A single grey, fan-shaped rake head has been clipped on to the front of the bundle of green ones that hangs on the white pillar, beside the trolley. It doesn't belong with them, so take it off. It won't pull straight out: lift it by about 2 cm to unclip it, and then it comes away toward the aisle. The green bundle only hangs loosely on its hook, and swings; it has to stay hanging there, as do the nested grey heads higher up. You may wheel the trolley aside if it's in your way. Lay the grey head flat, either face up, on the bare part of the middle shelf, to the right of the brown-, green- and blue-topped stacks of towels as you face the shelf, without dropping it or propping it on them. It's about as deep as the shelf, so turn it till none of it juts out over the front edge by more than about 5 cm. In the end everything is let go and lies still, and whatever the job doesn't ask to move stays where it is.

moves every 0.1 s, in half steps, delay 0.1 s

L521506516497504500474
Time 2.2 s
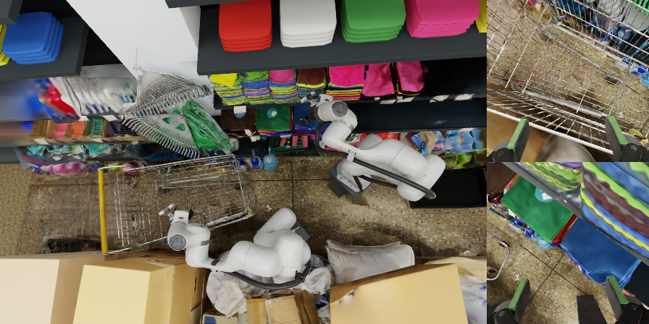C572 R549865420470589534578503562086e659817320 L377862283470588536578501562086e514799235

L541512532496506499474
L580522560488514499478
L613528580486518499487
L637530591483518499500
L649532592483520499500
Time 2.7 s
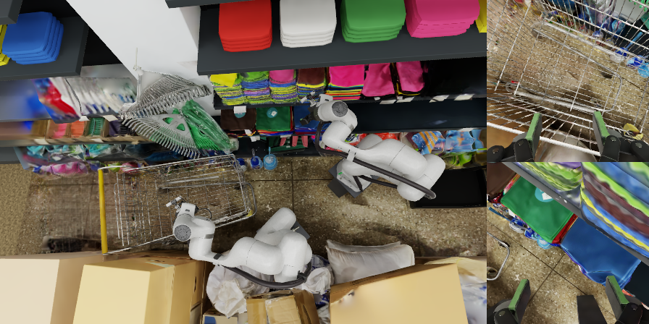C572 R549865420470589534578503562086e659817320 L389867295475591533584503554060e518800235

L651532589481520498500
L651534586481520498500
L648534584480518500500
L646534585482518501500
L645534587482520501500
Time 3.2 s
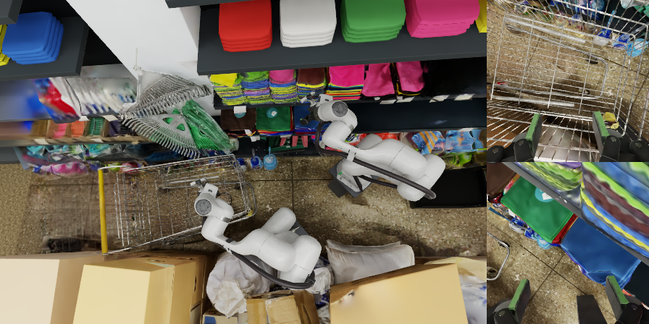C572 R549865420470589534578503562086e659817320 L412874313481595526591507542060e526803233

L644534589481520498500
L644534591481520498500
L643534593482518497500
L627558588485516496500
L609582582485514496500
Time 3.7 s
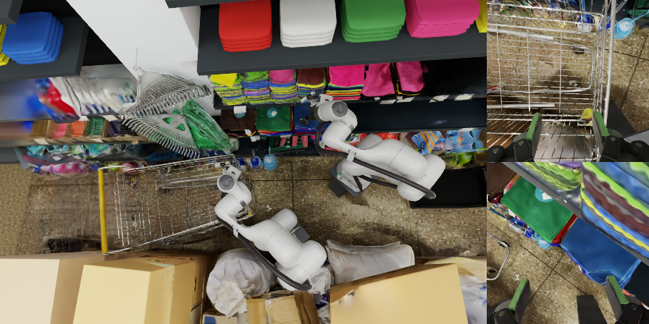C572 R549865420470589534578503562086e659817320 L438881331483597516596512526060e527805231

L563602559491508495500
L526614545495504496500
L502600530
L494584521
L495548516
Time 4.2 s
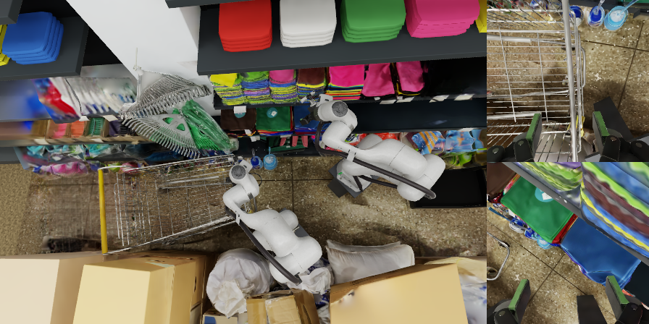C572 R549865420470589534578503562086e659817320 L448900340486598511597512519060e521800237

L496522512
L495506509
L497498508
L498496506
L499496504
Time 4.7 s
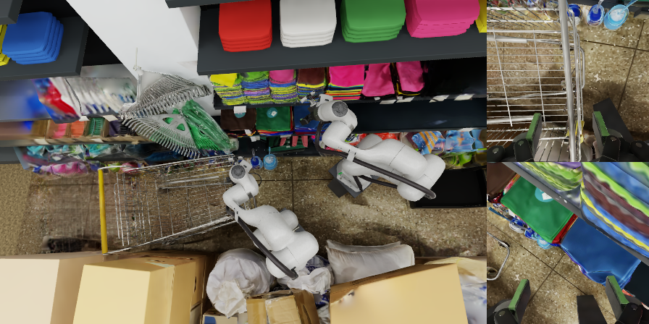C572 R549865420470589534578503562086e659817320 L448904341486598511597512520060e518797241

hold
hold
hold
hold
L502500501500500500460
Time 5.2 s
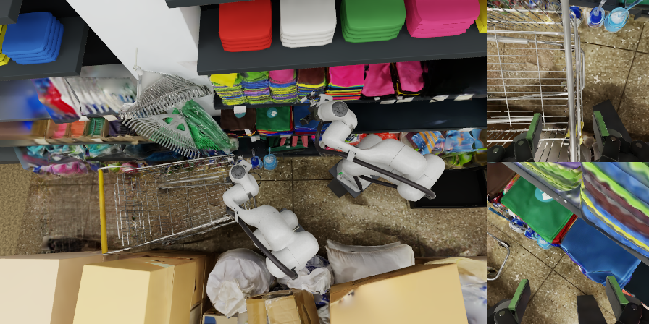C572 R549865420470589534578503562086e659817320 L447903341486598512597511521060e518797241

L500500500500500500460
L500500500500500500460
L500500500500500500460
L500500500500500500461
L500500500500500500471
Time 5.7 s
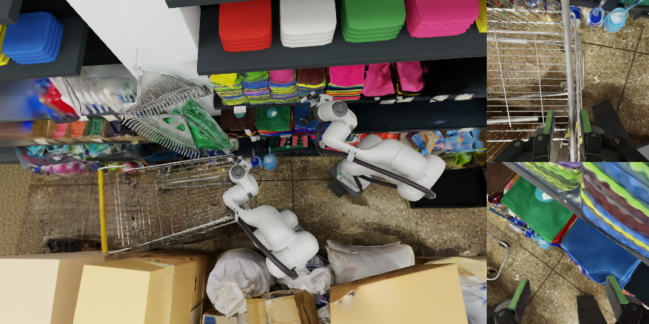C572 R549865420470589534578503562086e659817320 L447903341486598512597511521025e518797241

L500500500500500500480
L498498499499500502488
L494498498500500503493
L494498498500500503493
L494498498500500503493
L494498498
L494498498
L494498498
L494498498
L494498498
L494498498
L488498493
L481498488500502503493
L468498476
L456498466500504503493
L437498451500508503493
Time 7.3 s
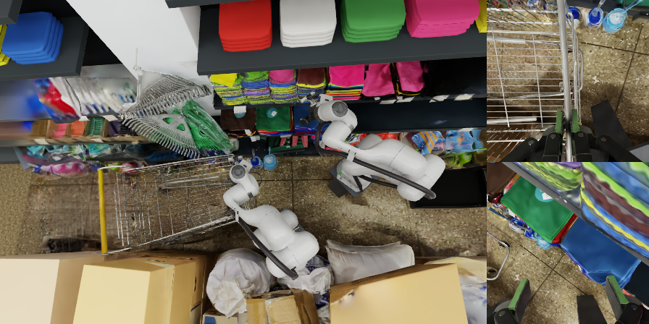C572 R549865420470589534578503562086e659817320 L448904342487598512597510521007e518797241

L419498438500510503493
L500500500500500500493
L500500500
L517500513
L522498514
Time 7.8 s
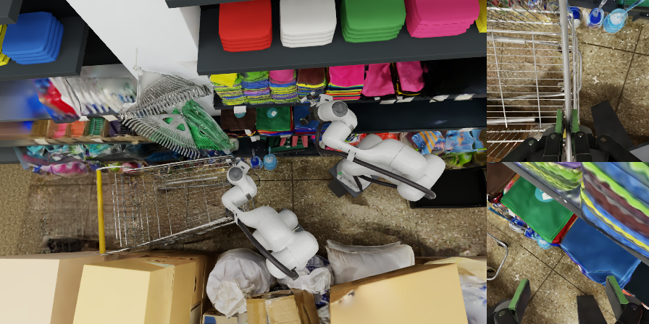C572 R549865420470589534578503562086e659817320 L446904340488598513597509522007e518797241

L520498513
L522498514
L522498514
L522498514
L520498510
L518498506
L514498501500506500493
L511498493500506500493
L508498486500508500493
L506498479500508500493
L502498471500510500493
L499498466500512500493
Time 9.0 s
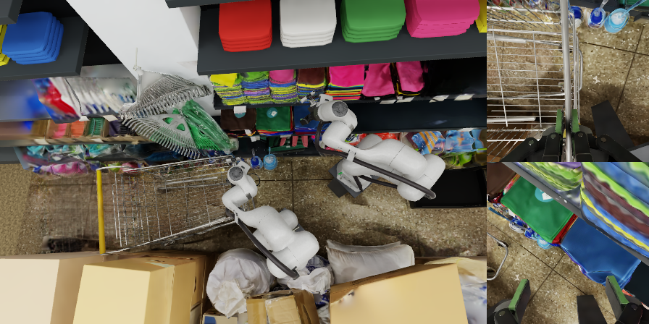C572 R549865420470589534578503562086e659817320 L446904340487598513597510522007e519798240

L496498459500512500493
L493498457500512500493
L490498454497512500493
L488498453497512500493
L487498452497510500493
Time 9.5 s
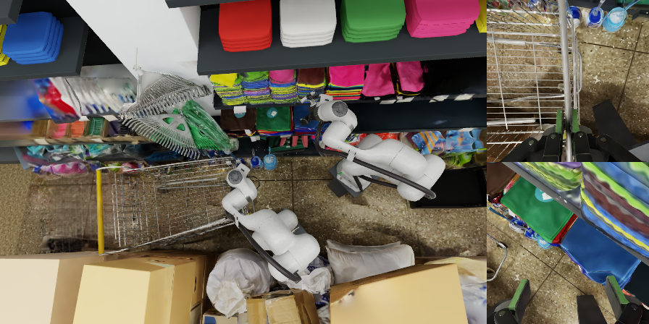C572 R549865420470589534578503562086e659817320 L445903337488598514598509519007e520799238

L484498449496510502493
L482498448496510502493
L500500500500500500493
L500500500
L505500509
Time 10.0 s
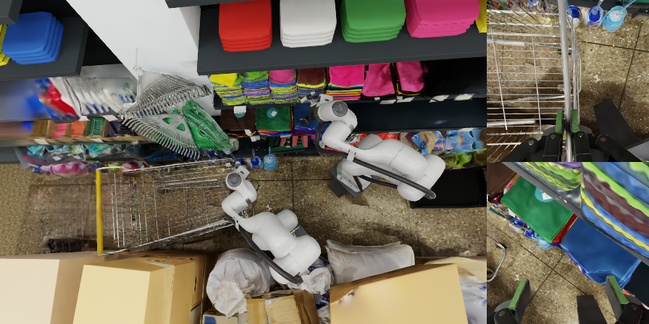C572 R549865420470589534578503562086e659817320 L445903335488598515598509519007e521800236

L505500509
L507482508500500500535
L509464505500500500535
L513426500500500500533
L520400490498502499524
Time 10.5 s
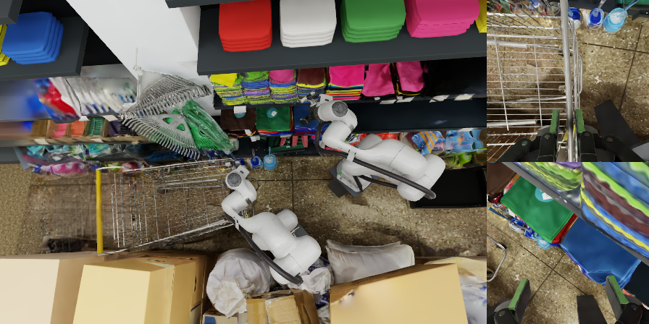C572 R549865420470589534578503562086e659817320 L444900336487598516598510519026e522801235

L499384504492518507516
L476382524489534514507
L449408546483552522500
L433440564478562526500
L421464576472566526500
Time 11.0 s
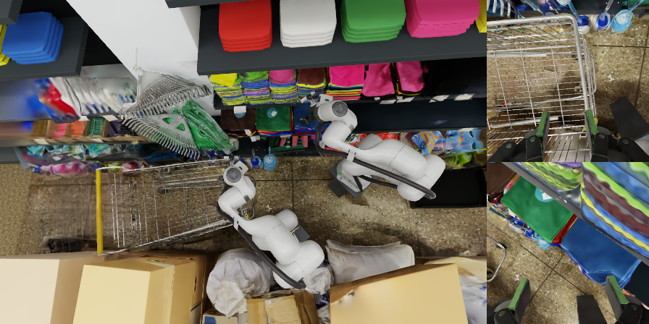C572 R549865420470589534578503562086e659817320 L439881339478596517598521504042e523803232

L413478587471568528500
L408480593471568528500
L407478595469568527500
L408472593468568528500
L408468593468568528500
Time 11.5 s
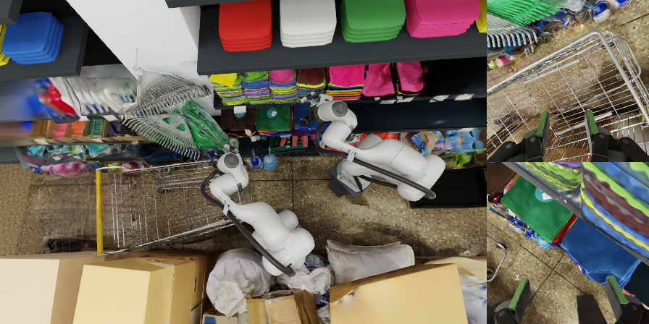C572 R549865420470589534578503562086e659817320 L422873353462592514582540459042e512795246

L411466593465566529500
L413466592464566530500
L415466594463564532500
L417466595461564531500
L418466596460562532500
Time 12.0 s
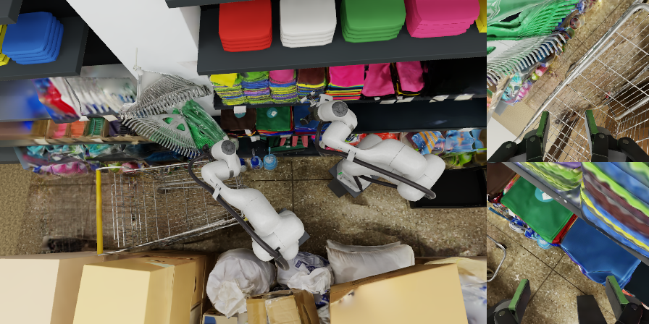C572 R549865420470589534578503562086e659817320 L407864368448584514549543424042e503791259

L420466597457562533500
L421466598457560533500
L423466600456560534500
L423466602455558536500
L426466602453556534500
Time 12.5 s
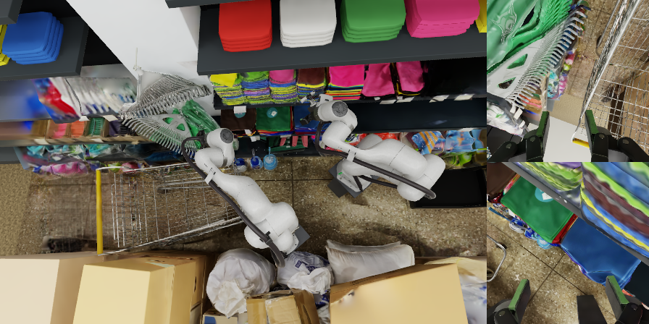C572 R549865420470589534578503562086e659817320 L394855383436575517509529405042e495791272

L429468605452556536500
L431466606451554538500
L432468604449552539500
L434468605448552538500
L442474594454544533500
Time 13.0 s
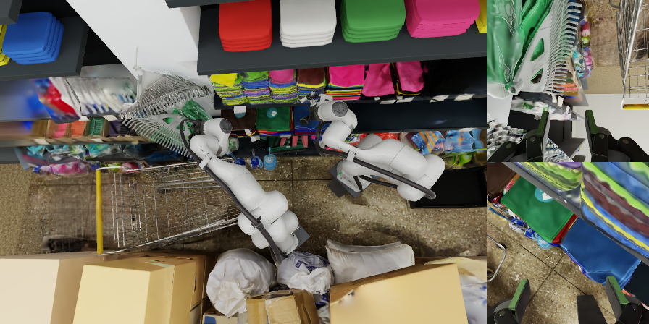C572 R549865420470589534578503562086e659817320 L383847399425563520474501403042e489793283

L450480580461538528500
L466490557473524519500
L478498538481516511500
L486502525487510507500
L491502518491508505500
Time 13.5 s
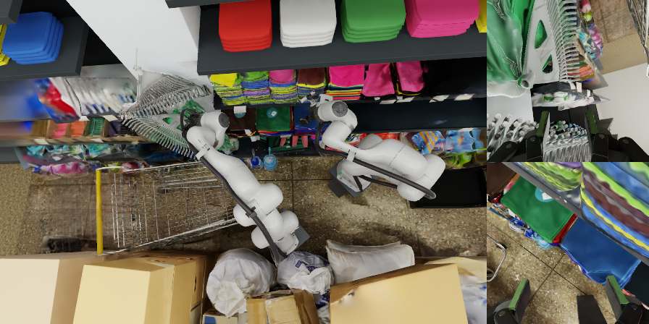C572 R549865420470589534578503562086e659817320 L377844408422558523462485409042e485796290

L493504515492506504500
L495506514492504504500
L496506512493504502500
L497506510
L498504503
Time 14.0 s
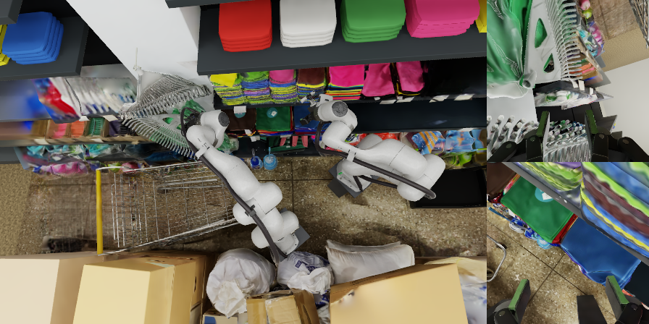C572 R549865420470589534578503562086e659817320 L377845410422558523460481411042e484796292

L498500499
hold
L501498496
L502498497
L502500497
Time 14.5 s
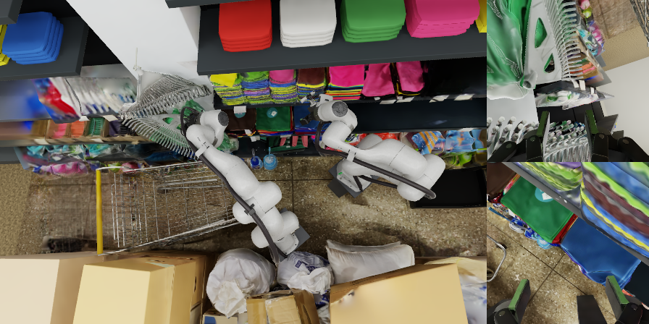C572 R549865420470589534578503562086e659817320 L376845410422558523459480411042e483797294

L502500497
L502500497
L502500497
L502500497
L502500497
L502500497
L502500497
L502500497
L502500497
L502500497
L502500497
L494514524
L488528551
L481540577
L473550598501498498500
L462556607
L457558608504494498500
L445564594504494498500
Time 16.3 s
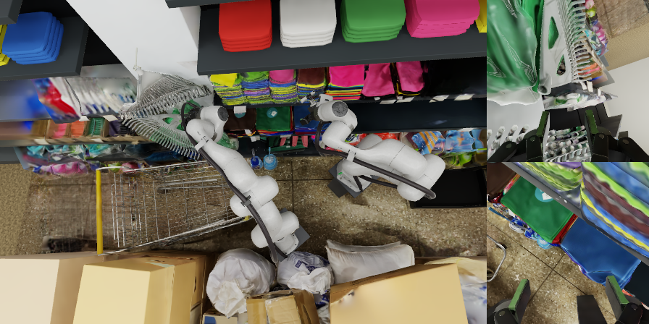C572 R549865420470589534578503562086e659817320 L374852422422558523458479411042e479802303

L436570579504494498500
L436570559506496499500
L436566544506496499500
L448554531507496498500
L460544525508498499500
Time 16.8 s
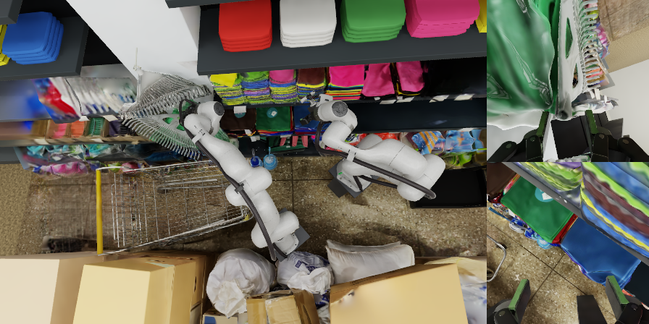C572 R549865420470589534578503562086e659817320 L366864430422559521460478411042e473811313

L474528523508500499500
L483516519508500499500
L487516520508500499500
L488516519508500499500
L488516519508500499500
L488516519507500501500
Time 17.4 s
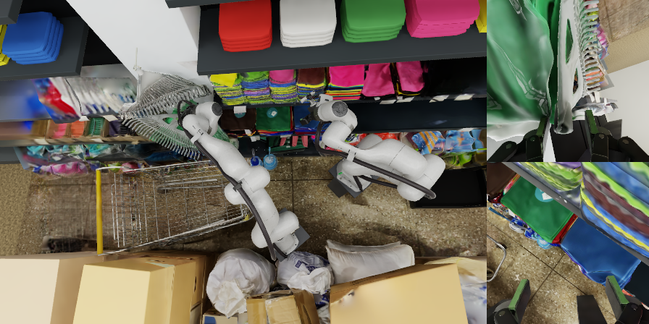C572 R549865420470589534578503562086e659817320 L364865430422559521461479410042e471813315

L489516517
L493514515
L498510509
L502508507
L503506502
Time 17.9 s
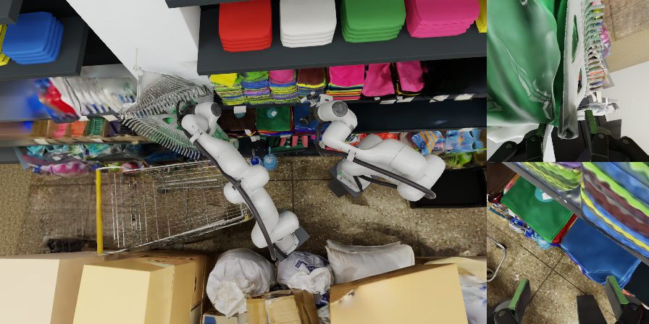C572 R549865420470589534578503562086e659817320 L362867432422558522461482410042e470815317

L503504500
L504504498
L504504498
L502504491498502499460
L501504486498502499460
L501504483498500499461
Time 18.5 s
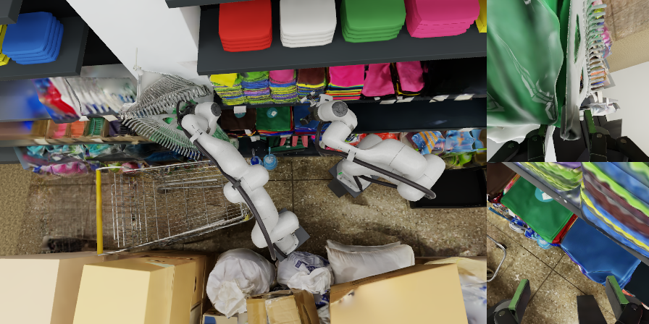C572 R549865420470589534578503562086e659817320 L362867433422558523460482410030e470815317

L499504482498500499470
L504494485498500499476
L503484487498500499477
L503474487498500499477
L503462487
L504454485
L504448485
L503446477
L500444470498498499490
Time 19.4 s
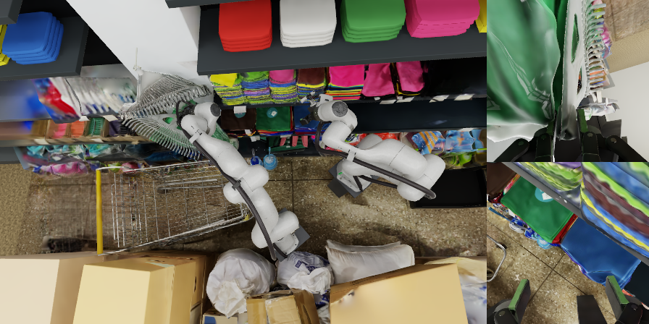C572 R549865420470589534578503562086e659817320 L361866432422558523461483410024e470814316

L497442455498490499490
L494440439498484499490
L491440420498478499490
L489442406500472500490
L489448400501470498490
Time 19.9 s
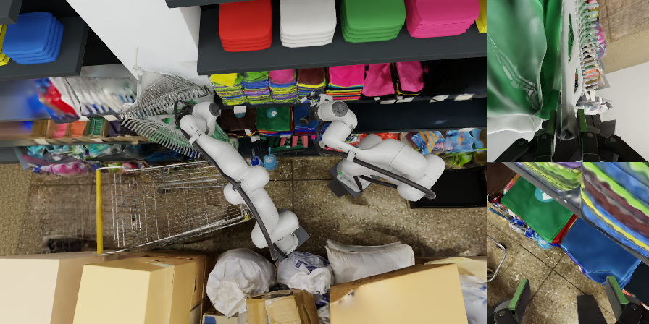C572 R549865420470589534578503562086e659817320 L359862428420558518466483407023e470813315

L489454400500472500490
L494460417498478499490
L499468433497484500490
L501472443496486499490
L500474447496488499490
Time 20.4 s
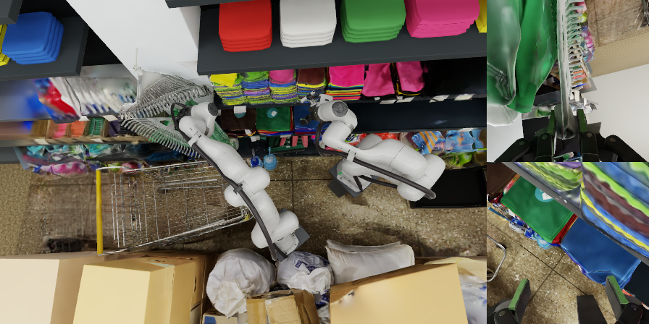C572 R549865420470589534578503562086e659817320 L358859421420558513473485405022e472810312

L499474449497488500490
L501474450497490500490
L500476454497492500490
L499480466497494500490
L499490479
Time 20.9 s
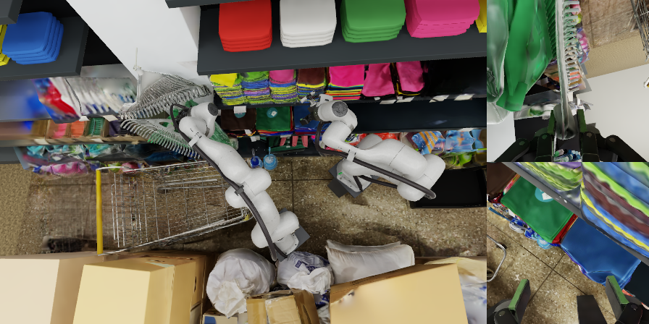C572 R549865420470589534578503562086e659817320 L358856416419558510477484404022e473809311

L497502490
L497508500
L496510505
L496508505
L495506506
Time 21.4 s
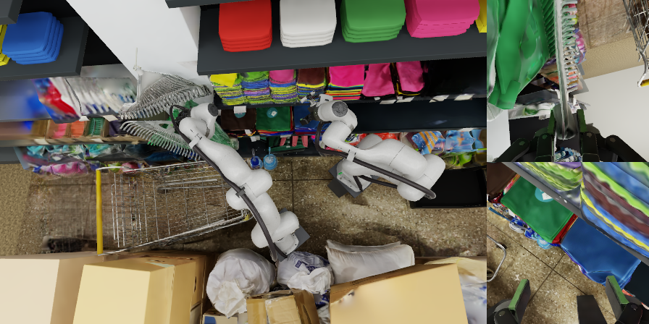C572 R549865420470589534578503562086e659817320 L359856414419558508478484404022e474807309

L494504505
L494504505
L494502505
L494502505
L494500505
L494498505
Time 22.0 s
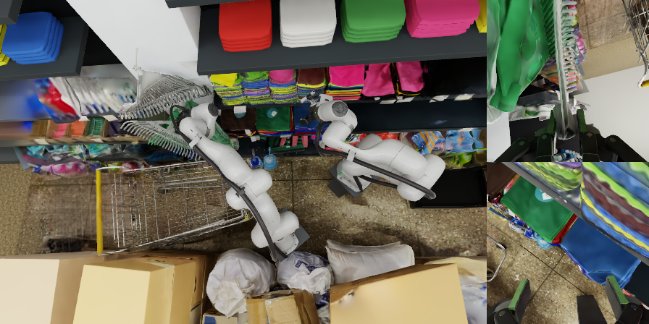C572 R549865420470589534578503562086e659817320 L359857415419558508478483404022e474807309

L494496505
L495496504
L495494504
L496494502
L496494502
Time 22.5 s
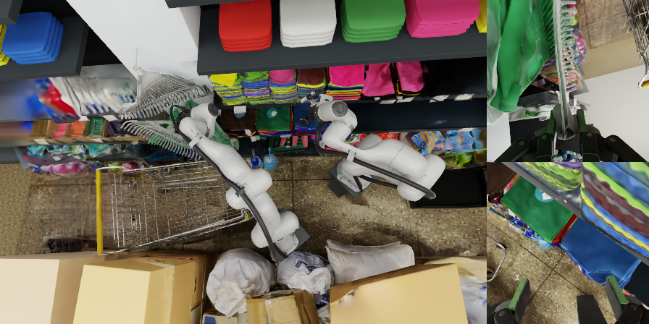C572 R549865420470589534578503562086e659817320 L358857415419558508478483404022e474808310

L497496500
hold
hold
hold
R497496490496508505476 L508490496501498498490
R493490479491518508476 L516482489502496497490
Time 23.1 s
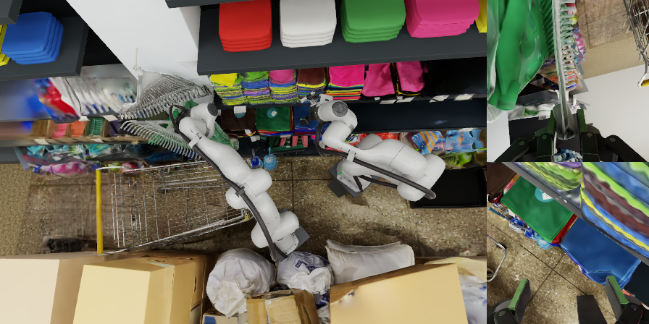C572 R549865420470589534578503562083e659817320 L358856415419558508479483404022e474808309

R489482459484534518479 L531464476504492495490
R485472441477546523489 L547450466506488492490
R485466431475554526500 L571428454508486486490
R489460429472558526500 L592414450510486480490
R493460434472560526500 L620396453513490464490
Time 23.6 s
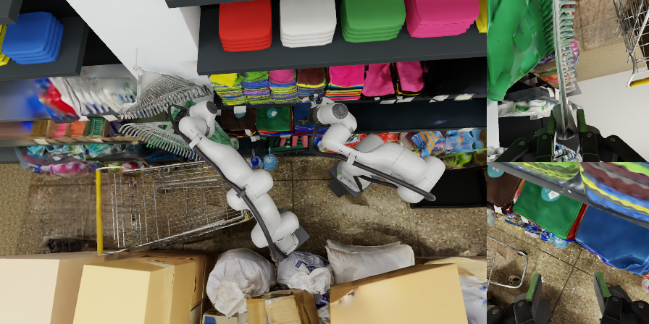C572 R545863413466589530589520542062e659819318 L360850410420560503485486402023e475806307

R494462439472562526500 L641384458514494453490
R493462447470562525500 L662382474514500445490
R492464451469562524500 L672386484514504443490
R492462458468562526500 L682412497512504441490
R489462461466562524500 L686434508511504443490
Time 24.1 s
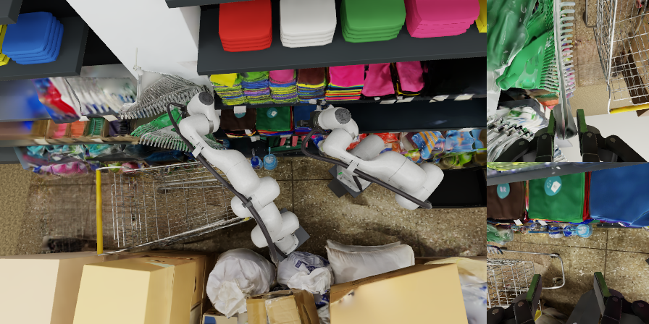C572 R541857402461588526592540503062e658825311 L383831400443582501493496400023e482799299

R489462466464562523500 L687452516510504445490
R487462465464562523500 L686462518509504446490
R486462466463562522500 L686468518508504448490
R486464466463560522500 L684472514508502451490
R486464466463560522500 L685480512508498453490
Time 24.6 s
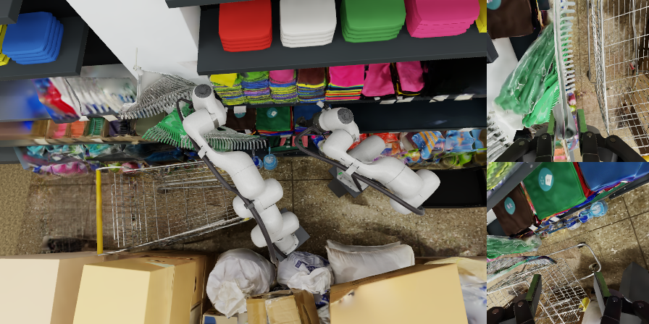C572 R538850395455587521575549456062e654828306 L419825398481598503492501400023e485798297

R484462468461560521500 L688486509509496456490
R483462467460560519500 L690494506506494459490
R483462467460560519500 L692502500507492462490
R483462467458558518500 L695512494504492462490
R481464465458558518500 L697518488504492462490
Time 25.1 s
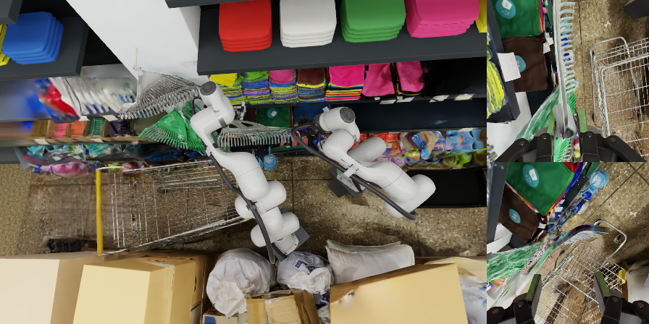C572 R534844390450585516547542422062e648830301 L451825400508600504494504400023e488796294

R481464465457558517500 L697522483504490462490
R481464465457558517500 L697524481504490462490
R481462465455558516500 L683522482504488465490
R481462465455558516500 L668520486506488469490
R483468469460550512500 L643518489507488475490
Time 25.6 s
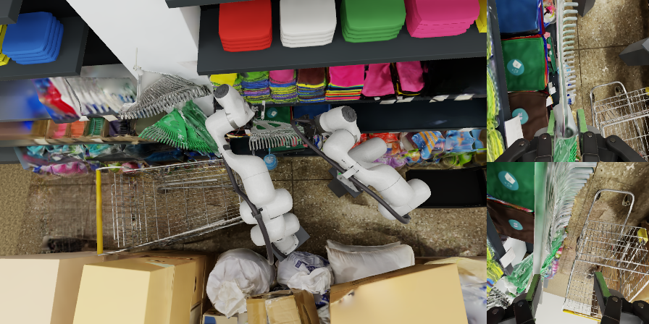C572 R530838384445583510513521403062e643831298 L483829398531595501496503400023e494794287

R485472473467542510500 L623516491507486478490
R491482483479528507500 L599512493506486482490
R494488488486516505500 L582508495507488485490
R497492490493510502500 L560502498506488489490
R498494493494508501500 L543498500506488495490
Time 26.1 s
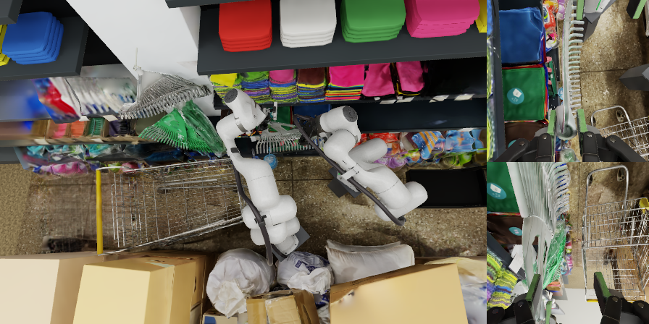C572 R529835382443582508497508400062e640832296 L498832396541591501497503400022e497792282

R499494494496506502500 L532496502505488496490
R499494494496506502500 L528494504507488498490
R499494494 L529494505507488498490
R500496497 L529494505507490498490
L524494501504492498490
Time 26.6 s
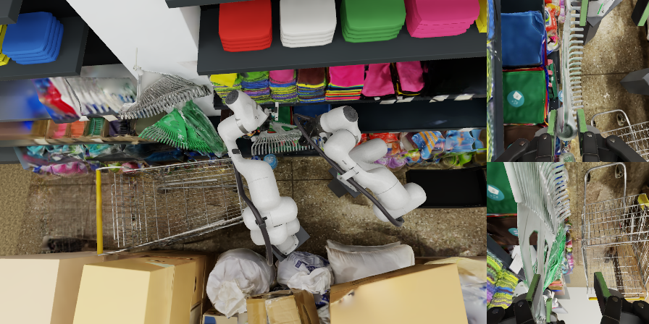C572 R529835381443582508495506400062e639833295 L500832397542591504500504400022e497792280

L516496499504494498490
L507500501
hold
hold
L498500503
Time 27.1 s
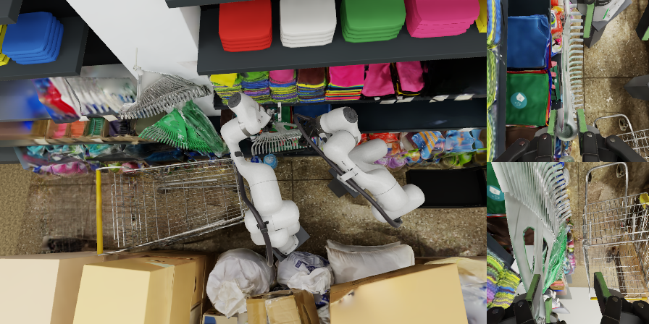C572 R529835381443582509494507400062e638834295 L502832396542590507502506400022e499791277

L498500503
L498498503
L498498503
R499502527502498484500 L498498503
R498504554503498470500 L498498503
R496506580507496455500 L498498503
R491506599506494446500 L498498503
R478534597504494452500 L498498503
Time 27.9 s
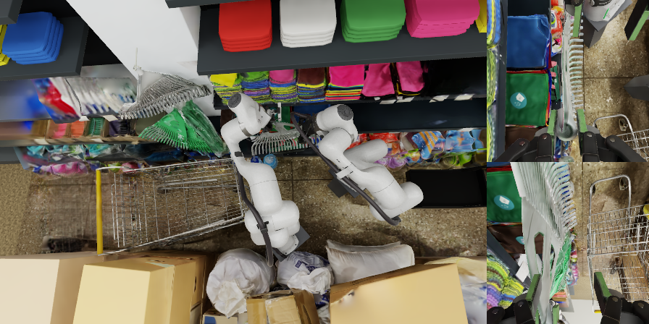C572 R529836387456589512494511401062e632827298 L502832396542590507503506400022e499791277

R468562587502492461500 L498498503
R469572560501492476500 L498498503
R473568542504492485500 L498498503
R482540527506494492500
R494522518508494496500
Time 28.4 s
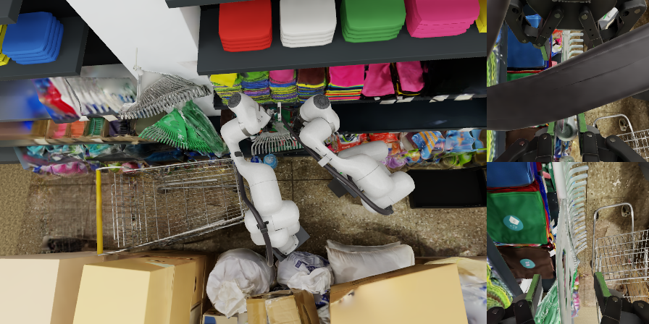C572 R525847397470595509496508400062e622816305 L502832397542590507503506400022e499791277

R498508516510494497500
R499504514508494499500
R499504514508494499500
R499506514508494499500
R501506511507496498500
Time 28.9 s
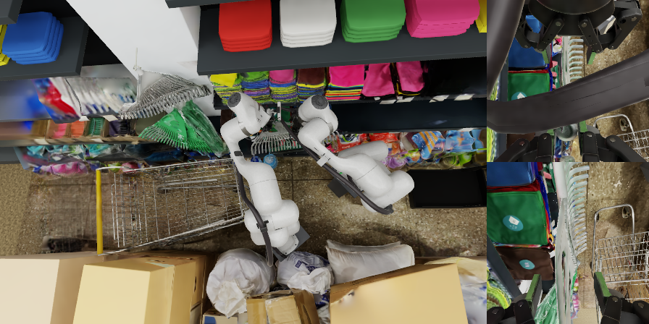C572 R524848398470595510497509400062e622816305 L502832397542590507503506400022e498791278

R502506507505498496500
R500504503
hold
hold
R501500498500500500460
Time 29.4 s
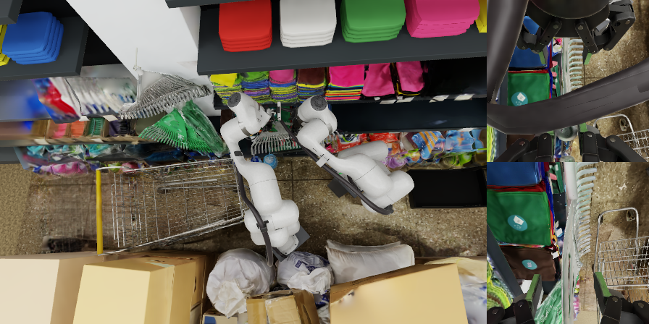C572 R524848399471595512499513401062e622816305 L502832397542590507503506400022e498791278

R500500500499500502460
R500500500499500502460
R500500500497500500460
R500498500497500500460
R500498500499500502470
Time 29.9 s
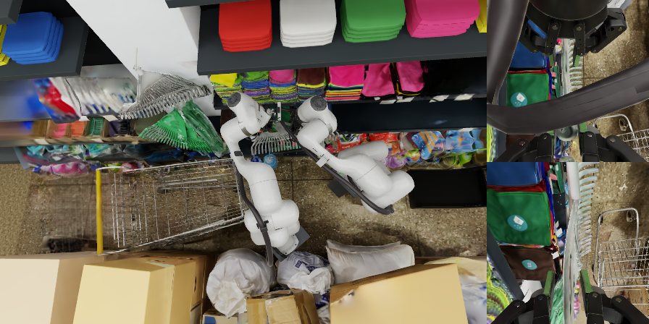C572 R524849399471595512499512401021e622816305 L502832397543590507502506400022e498791278

R500496500499500502479
R502496504499502502488 L500502497
R502496504499502502488 L500504497
R502498504500502500488 L500504497
R502498504 L498504496
R502498504 L498504496
R502498504 L498504496
R502498504 L498504496
R502498504 L498504496
R502498504 L498504496
R515482504498502493490 L508494499496502495490
R526466505495502486490 L516484502495502486490
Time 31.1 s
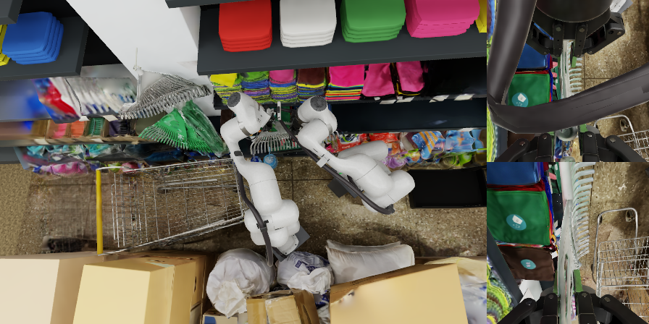C572 R524849399471595512500512401012e622815306 L502831397543590507502507400022e498792279

R549434508494504472490 L531464506492504474490
R564408512492504461490 L540448511490504464490
R569390515491506453490 L545436517489504459490
R568380520490506451490 L545432520487504457490
R555394520490506457490 L535440520488502463490
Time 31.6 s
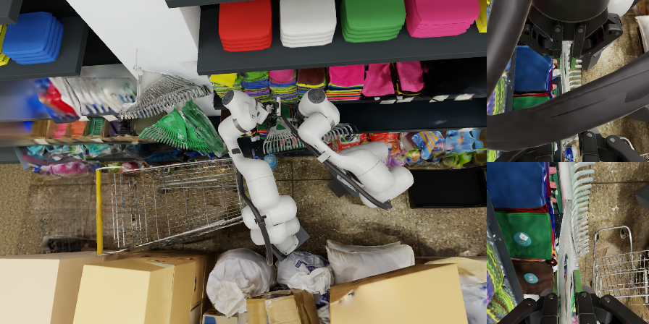C572 R536835399491599509500509400012e619810312 L511822399562578503500503400022e496793284

R542408517491504463490 L528450516488502470490
R523438513494502475490 L514470511491502483490
R509462507495502484490 L505486504493502492490
R502478501499502489490 L498496499494500498490
R501484498499502492490 L498500496
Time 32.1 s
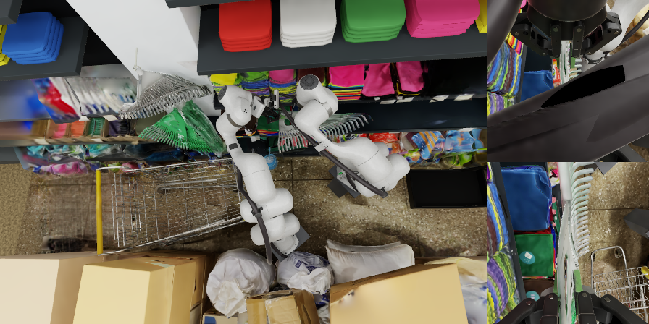C572 R541825402504600505500505400012e614803321 L515816402572569500499501400022e493794290

R500486497501502493490 L499500494
R501488498502504494490 L499500494
R500490500502502494490 L498502496
R499492502 L500504497
R499494502 L501504498
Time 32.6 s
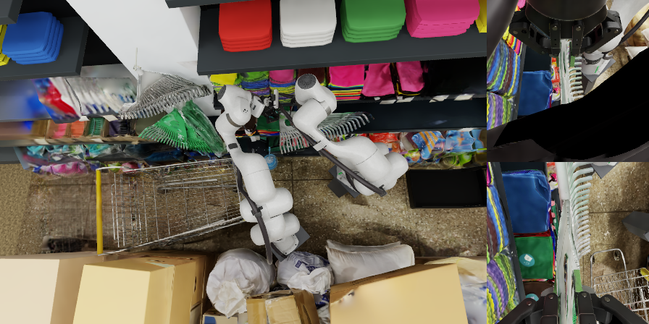C572 R541824401507600505499505400012e613803322 L514816401572569499500500400022e493794290

hold
hold
L501504498500500500538
L501504498500502500538
L501504498500500500538
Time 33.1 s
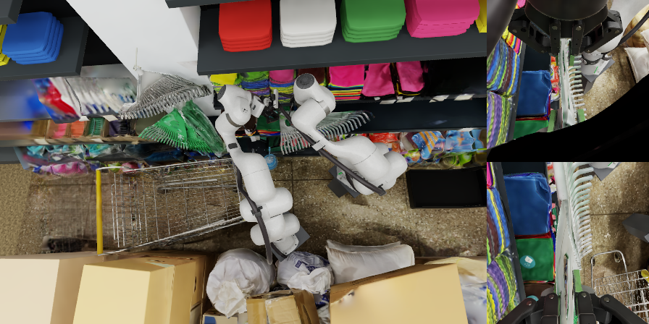C572 R542824402508600505499505400012e612802323 L515816400572569498499498400031e493794290

R497500498 L498502506502498501529
R496502495 L497502510502498501520
R496504495 L497502510502498501512
R496504495 L497502510
R496504495 L497502510
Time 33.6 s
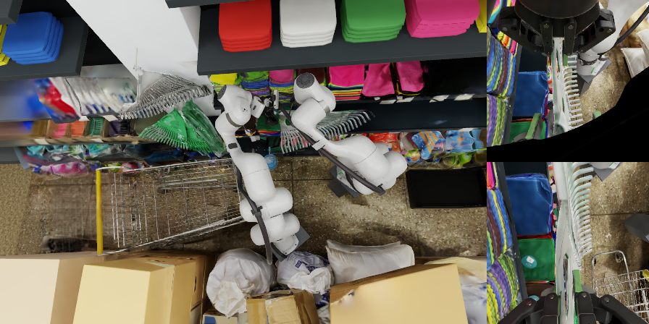C572 R542823402508600505499505400012e612802323 L515816400572569497498497400060e493794290

R496504495 L497500510
R496504495 L497500510
R496504495 L499500507
R496504495 L499500504
R498504496
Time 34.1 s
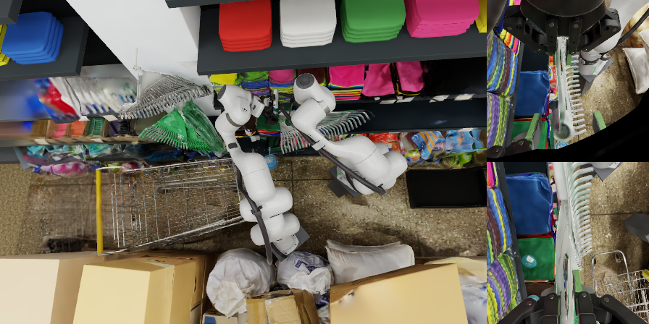C572 R541823402508600506499506400012e612802323 L514816401572569498499498400060e493794291

R500504497
R519500502 L489488501
R539496505502502501490 L476478502
R576488513 L453458499
R606482516504500501490 L433442491498500499500
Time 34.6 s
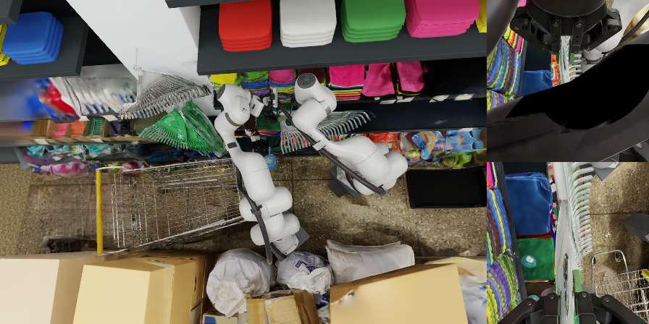C572 R544823403507600505498505400012e614803321 L512814402572570500500500400060e492795292

R648476521508498499490 L417438476498500493500
R680472523508498496490 L412440467499500489500
R697476516508498496490 L413448455501498483500
R704480511506500495490 L415456447502500478500
R702488504505500494490 L418462439504500475500
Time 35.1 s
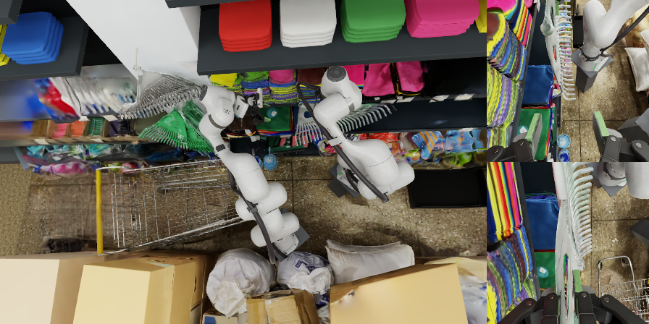C572 R569817409505599510498510401012e619807315 L497805398574568503504500400060e487796294

R701492499503498492490 L419464435507502475500
R699498492502498494490 L434470441507502478500
R698502489499498494490 L450474451507502481500
R697506483 L476482466507504485500
R696508482499498494490 L496488476504506488500
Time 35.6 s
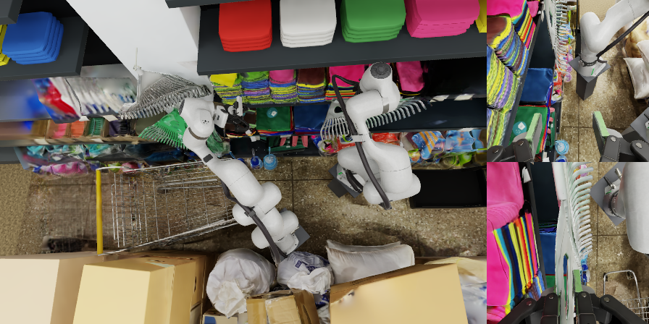C572 R607815410505599514498514401012e626814308 L481800389580560507507502400060e483796291

R693512480499498494490 L508492483503508490500
R691514476501496496490 L511494486503508490500
R687524468504494495490 L511494486503506492500
R686532462505494496490 L508494486503506492500
R680546454512492497490 L507496488502504494500
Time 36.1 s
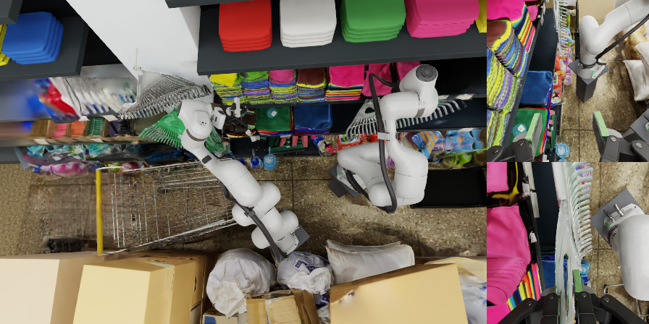C572 R643817407504599516498516401012e633820303 L481799388581558506506502400060e483796291

R673556449517490498490 L503498490502502494500
R664570448526486500490 L502498491
R658582446533484500490 L501498493
R643600449543480503490 L502498494
R631616452554476506490 L504496495
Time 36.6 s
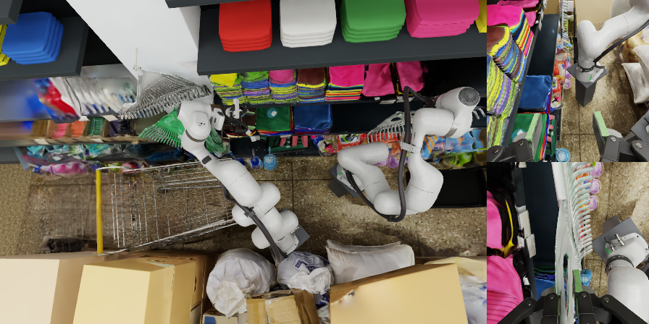C572 R676828397500596528503528404012e639837294 L481799387583555505504503400060e483796291

R605624462561474507490e483702437 L502498497
R584628469567472509490e462704451
R565630482569472508490
R554628489568474507490 L499502504
R544628506567478511490e406582481 L499502504
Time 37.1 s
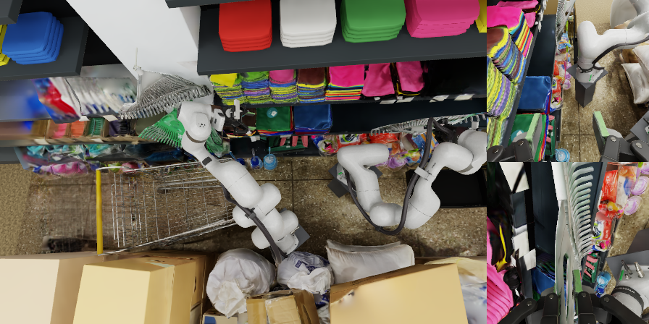C572 R697852389483578560513562423012e637867285 L482799386583555505504503400060e483796290

R535628517566478516490e425556490 L499502504
R526628532562480521490 L499500504
R521632544560480524490 L499500504
R515632562561480529490e518540506 L499500504
R509630573561478532490e543542510 L499500504
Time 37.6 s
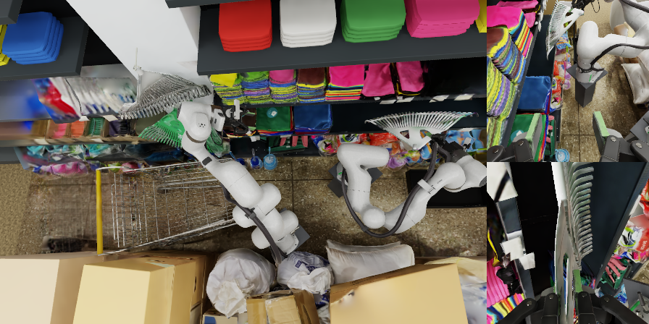C572 R704880392465544582511589456012e626882283 L482799386583555505504503400060e483796290

R511632577560480534490 L499500504
R516636578557480534490 L499500504
R518628597551482529490e618532533 L498500503
R518620617546484526490e640526545
R515604641533488516490
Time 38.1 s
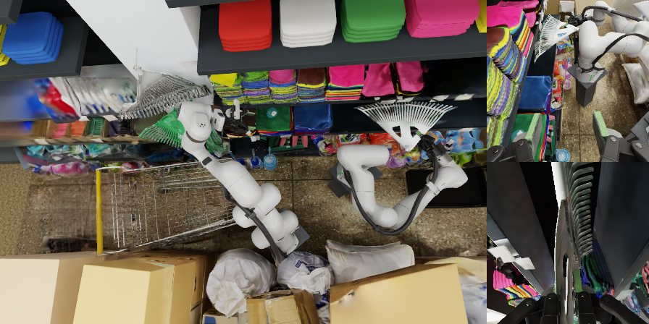C572 R705911409450499587492600496012e639891288 L482799386583555506505503400060e483796290

R511590655523490510490
R508570653515492504490e637506571
R507554645512494501490e625502574
R506546626506496499490
R507542609500496500490
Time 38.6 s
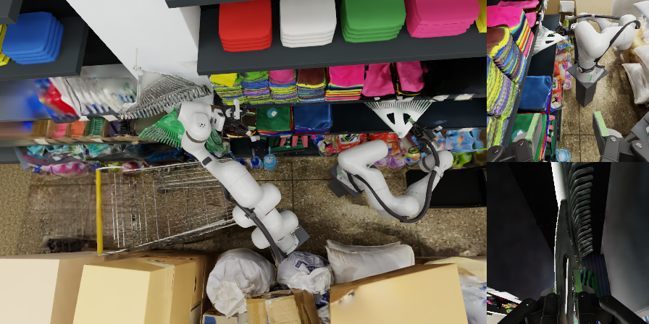C572 R706927436447489584488599505012e661894298 L482799387583555506505503400060e483796290

R505532588498498499490e577480557
R505524575499498502490e568472553
R503516555
R499514540497496498490
R498506519495496496490e536456523
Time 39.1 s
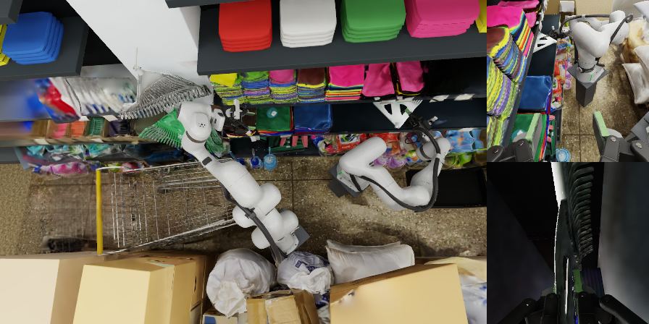C572 R707934454448490585486599503012e675894309 L482799387583555506505503400060e483796290

R499498504e526458512
R496494495498496496490
R496492492498494496490
R495492494500494497490
R492492497500494497490
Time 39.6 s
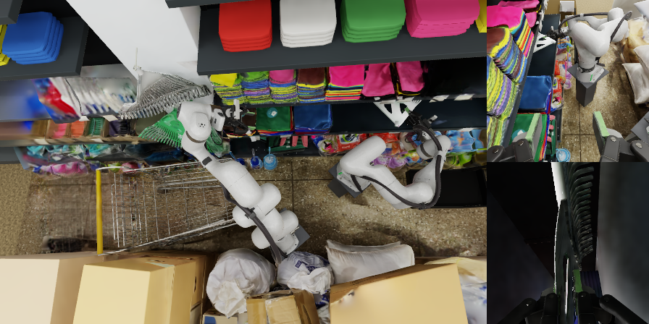C572 R708935455449491585487599502012e677891311 L482799387583555506505504400060e483796290

R491492498500494497490
R490492497
R492492497
R495494496
R498496496
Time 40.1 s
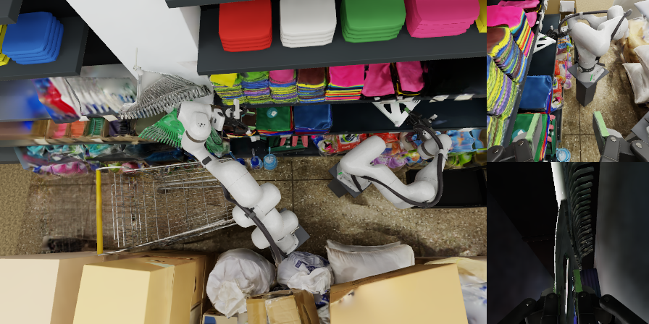C572 R707935455446493584488599501012e679889312 L481799387583555506505504400060e483796290

R500496497
hold
hold
hold
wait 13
R496502512495500484540
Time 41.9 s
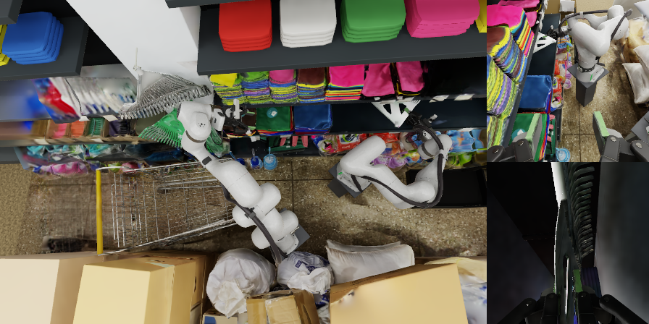C572 R707934455446492584488599502012e679888311 L481799387583555506505503400060e483796290

R490504520486500466540
R490516530471508460540e521396506
R490530533456516459540e524364508
R489546527442524460540
R492554524434532461540
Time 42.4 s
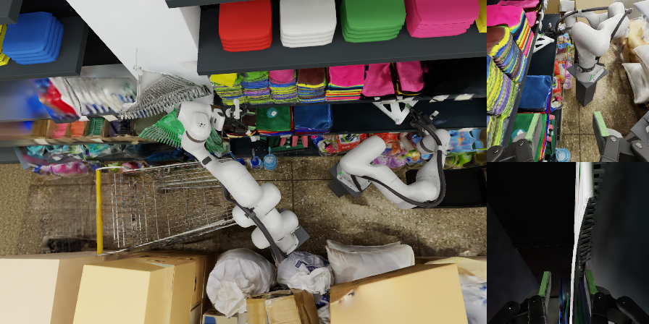C572 R707933461454508588502600492049e680880312 L481799387583555506505503400060e483796290

R498556516430540469537
R502558507433546476528
R510554497437554484519
R517550491441562488510
R525540484453566492500
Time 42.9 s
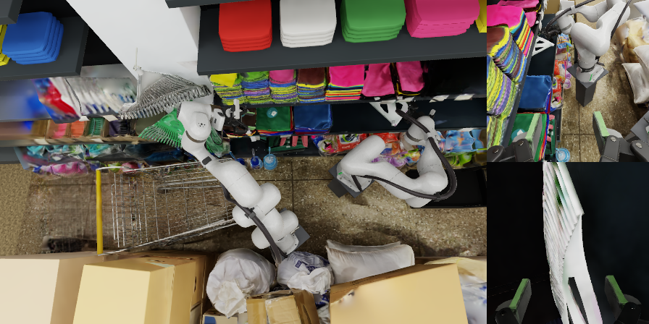C572 R709940466482538591504592462085e683864315 L481799387583555506505503400060e483796290

R530528480465568493500
R533516477476564492500
R533508477485558493500
R540502481492544494500
R546502483495532494500e515474542
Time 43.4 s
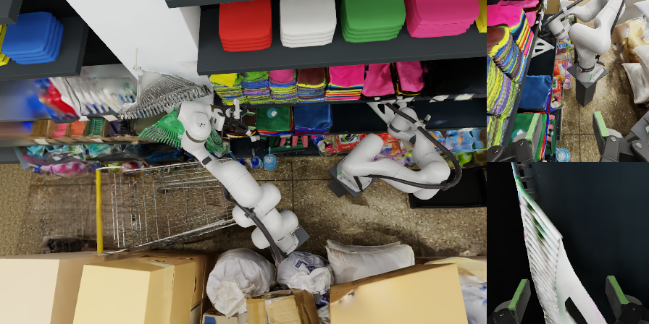C572 R712943464519554582483584449086e688858325 L481799387583555506505503400060e483796290

R559498472496516492500e501464518
R567494459494504488500
R576474425493490487500
R574454395494476488500
R567440367493468489500
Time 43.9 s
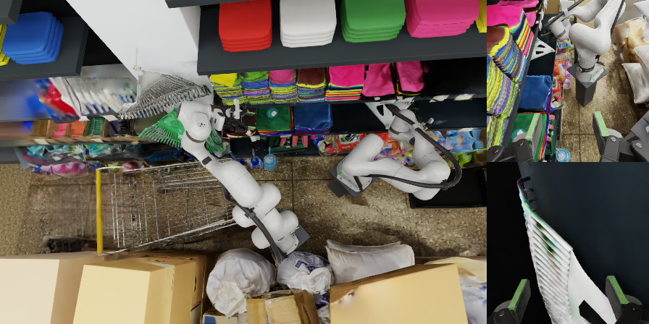C572 R720941458520552583482585451086e683855320 L481799387583555506505503400060e483796290

R555434348490466490500
R538436347489466489500
R524440354489466489500
R520444363487466490500
R522448368487466490500
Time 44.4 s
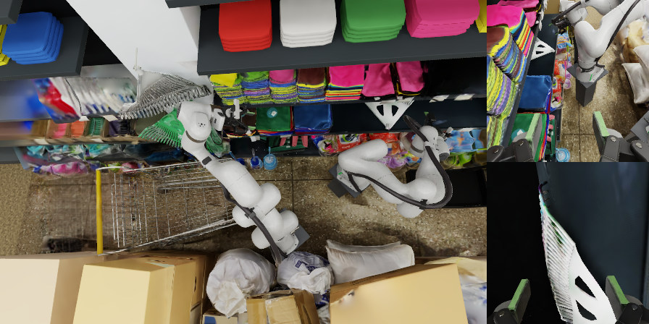C572 R727927434505549587492587451086e661845301 L481799387583555506505503400060e483796290

R521460388487470490500
R521472408487474490500
R516494444486482492500
R510510470486488492500
R508520486485492493500
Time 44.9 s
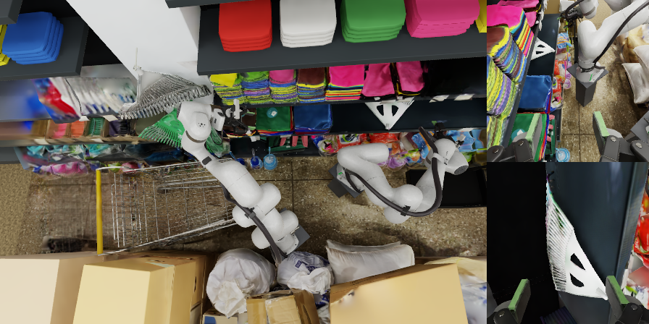C572 R730916416494549587500587451086e646841294 L481799387583555506505503400060e483796290

R506522492485492493500
R509524492485494493500
R510524490485494493500
R509522492488496496500
R508518493490498497500
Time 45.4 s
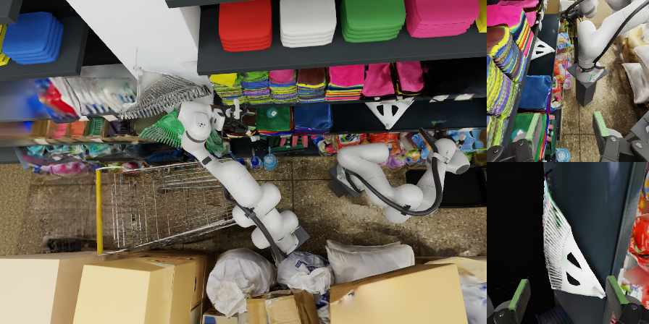C572 R730917416493552585504585448086e646839295 L481799387583555506505503400060e483796290

R506514495494498498500
R502510497
R501504498
hold
hold
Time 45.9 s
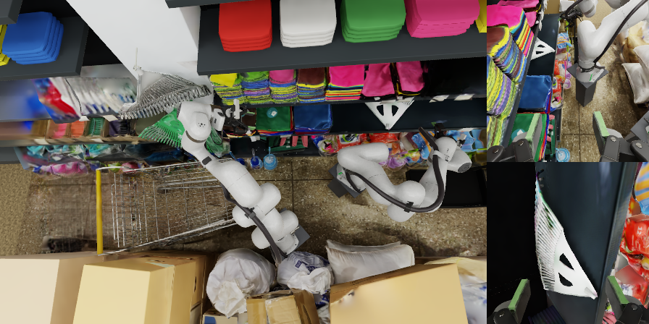C572 R731919415493556583505583445086e648837297 L481799387583555506505503400060e483796290

hold
R499496502
R500496503
R500496503
R500496503
R500496503
R500496503
R499496502
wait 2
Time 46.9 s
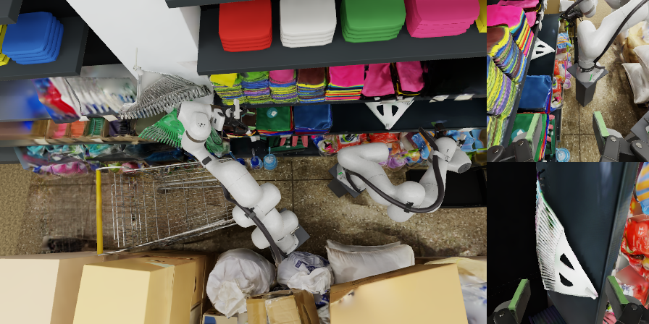C572 R730919416493555583505584446086e648838296 L481799387583555506505503400060e483796290

hold
hold
hold
hold
hold
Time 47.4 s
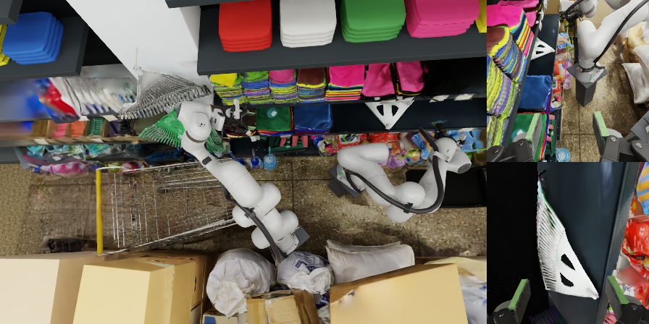C572 R731919415493554584505584446086e648838296 L481799387583555506505503400060e483796290

hold
hold
hold
hold
hold
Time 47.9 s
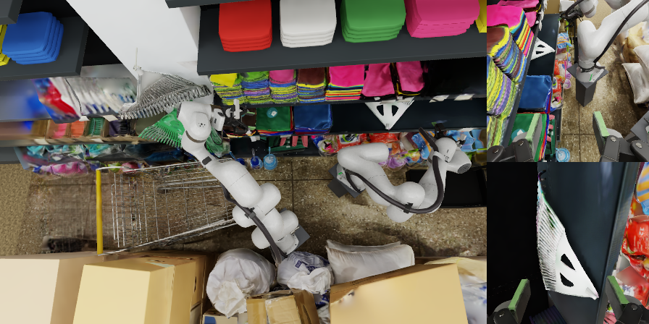C572 R731919415493554584505584446086e648838296 L481799387583555506505503400060e483796290

hold
hold
hold
hold
hold
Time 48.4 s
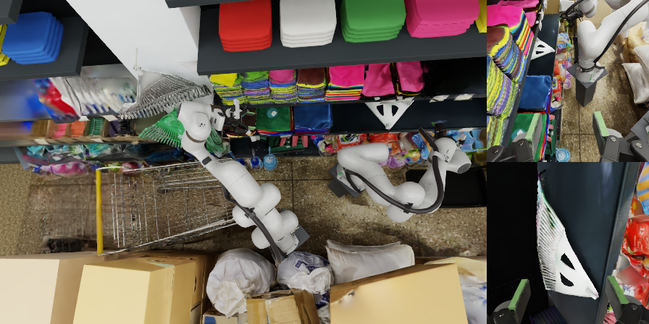C572 R730919415493554584505584446086e648838296 L481799387583555506505503400060e483796290

done
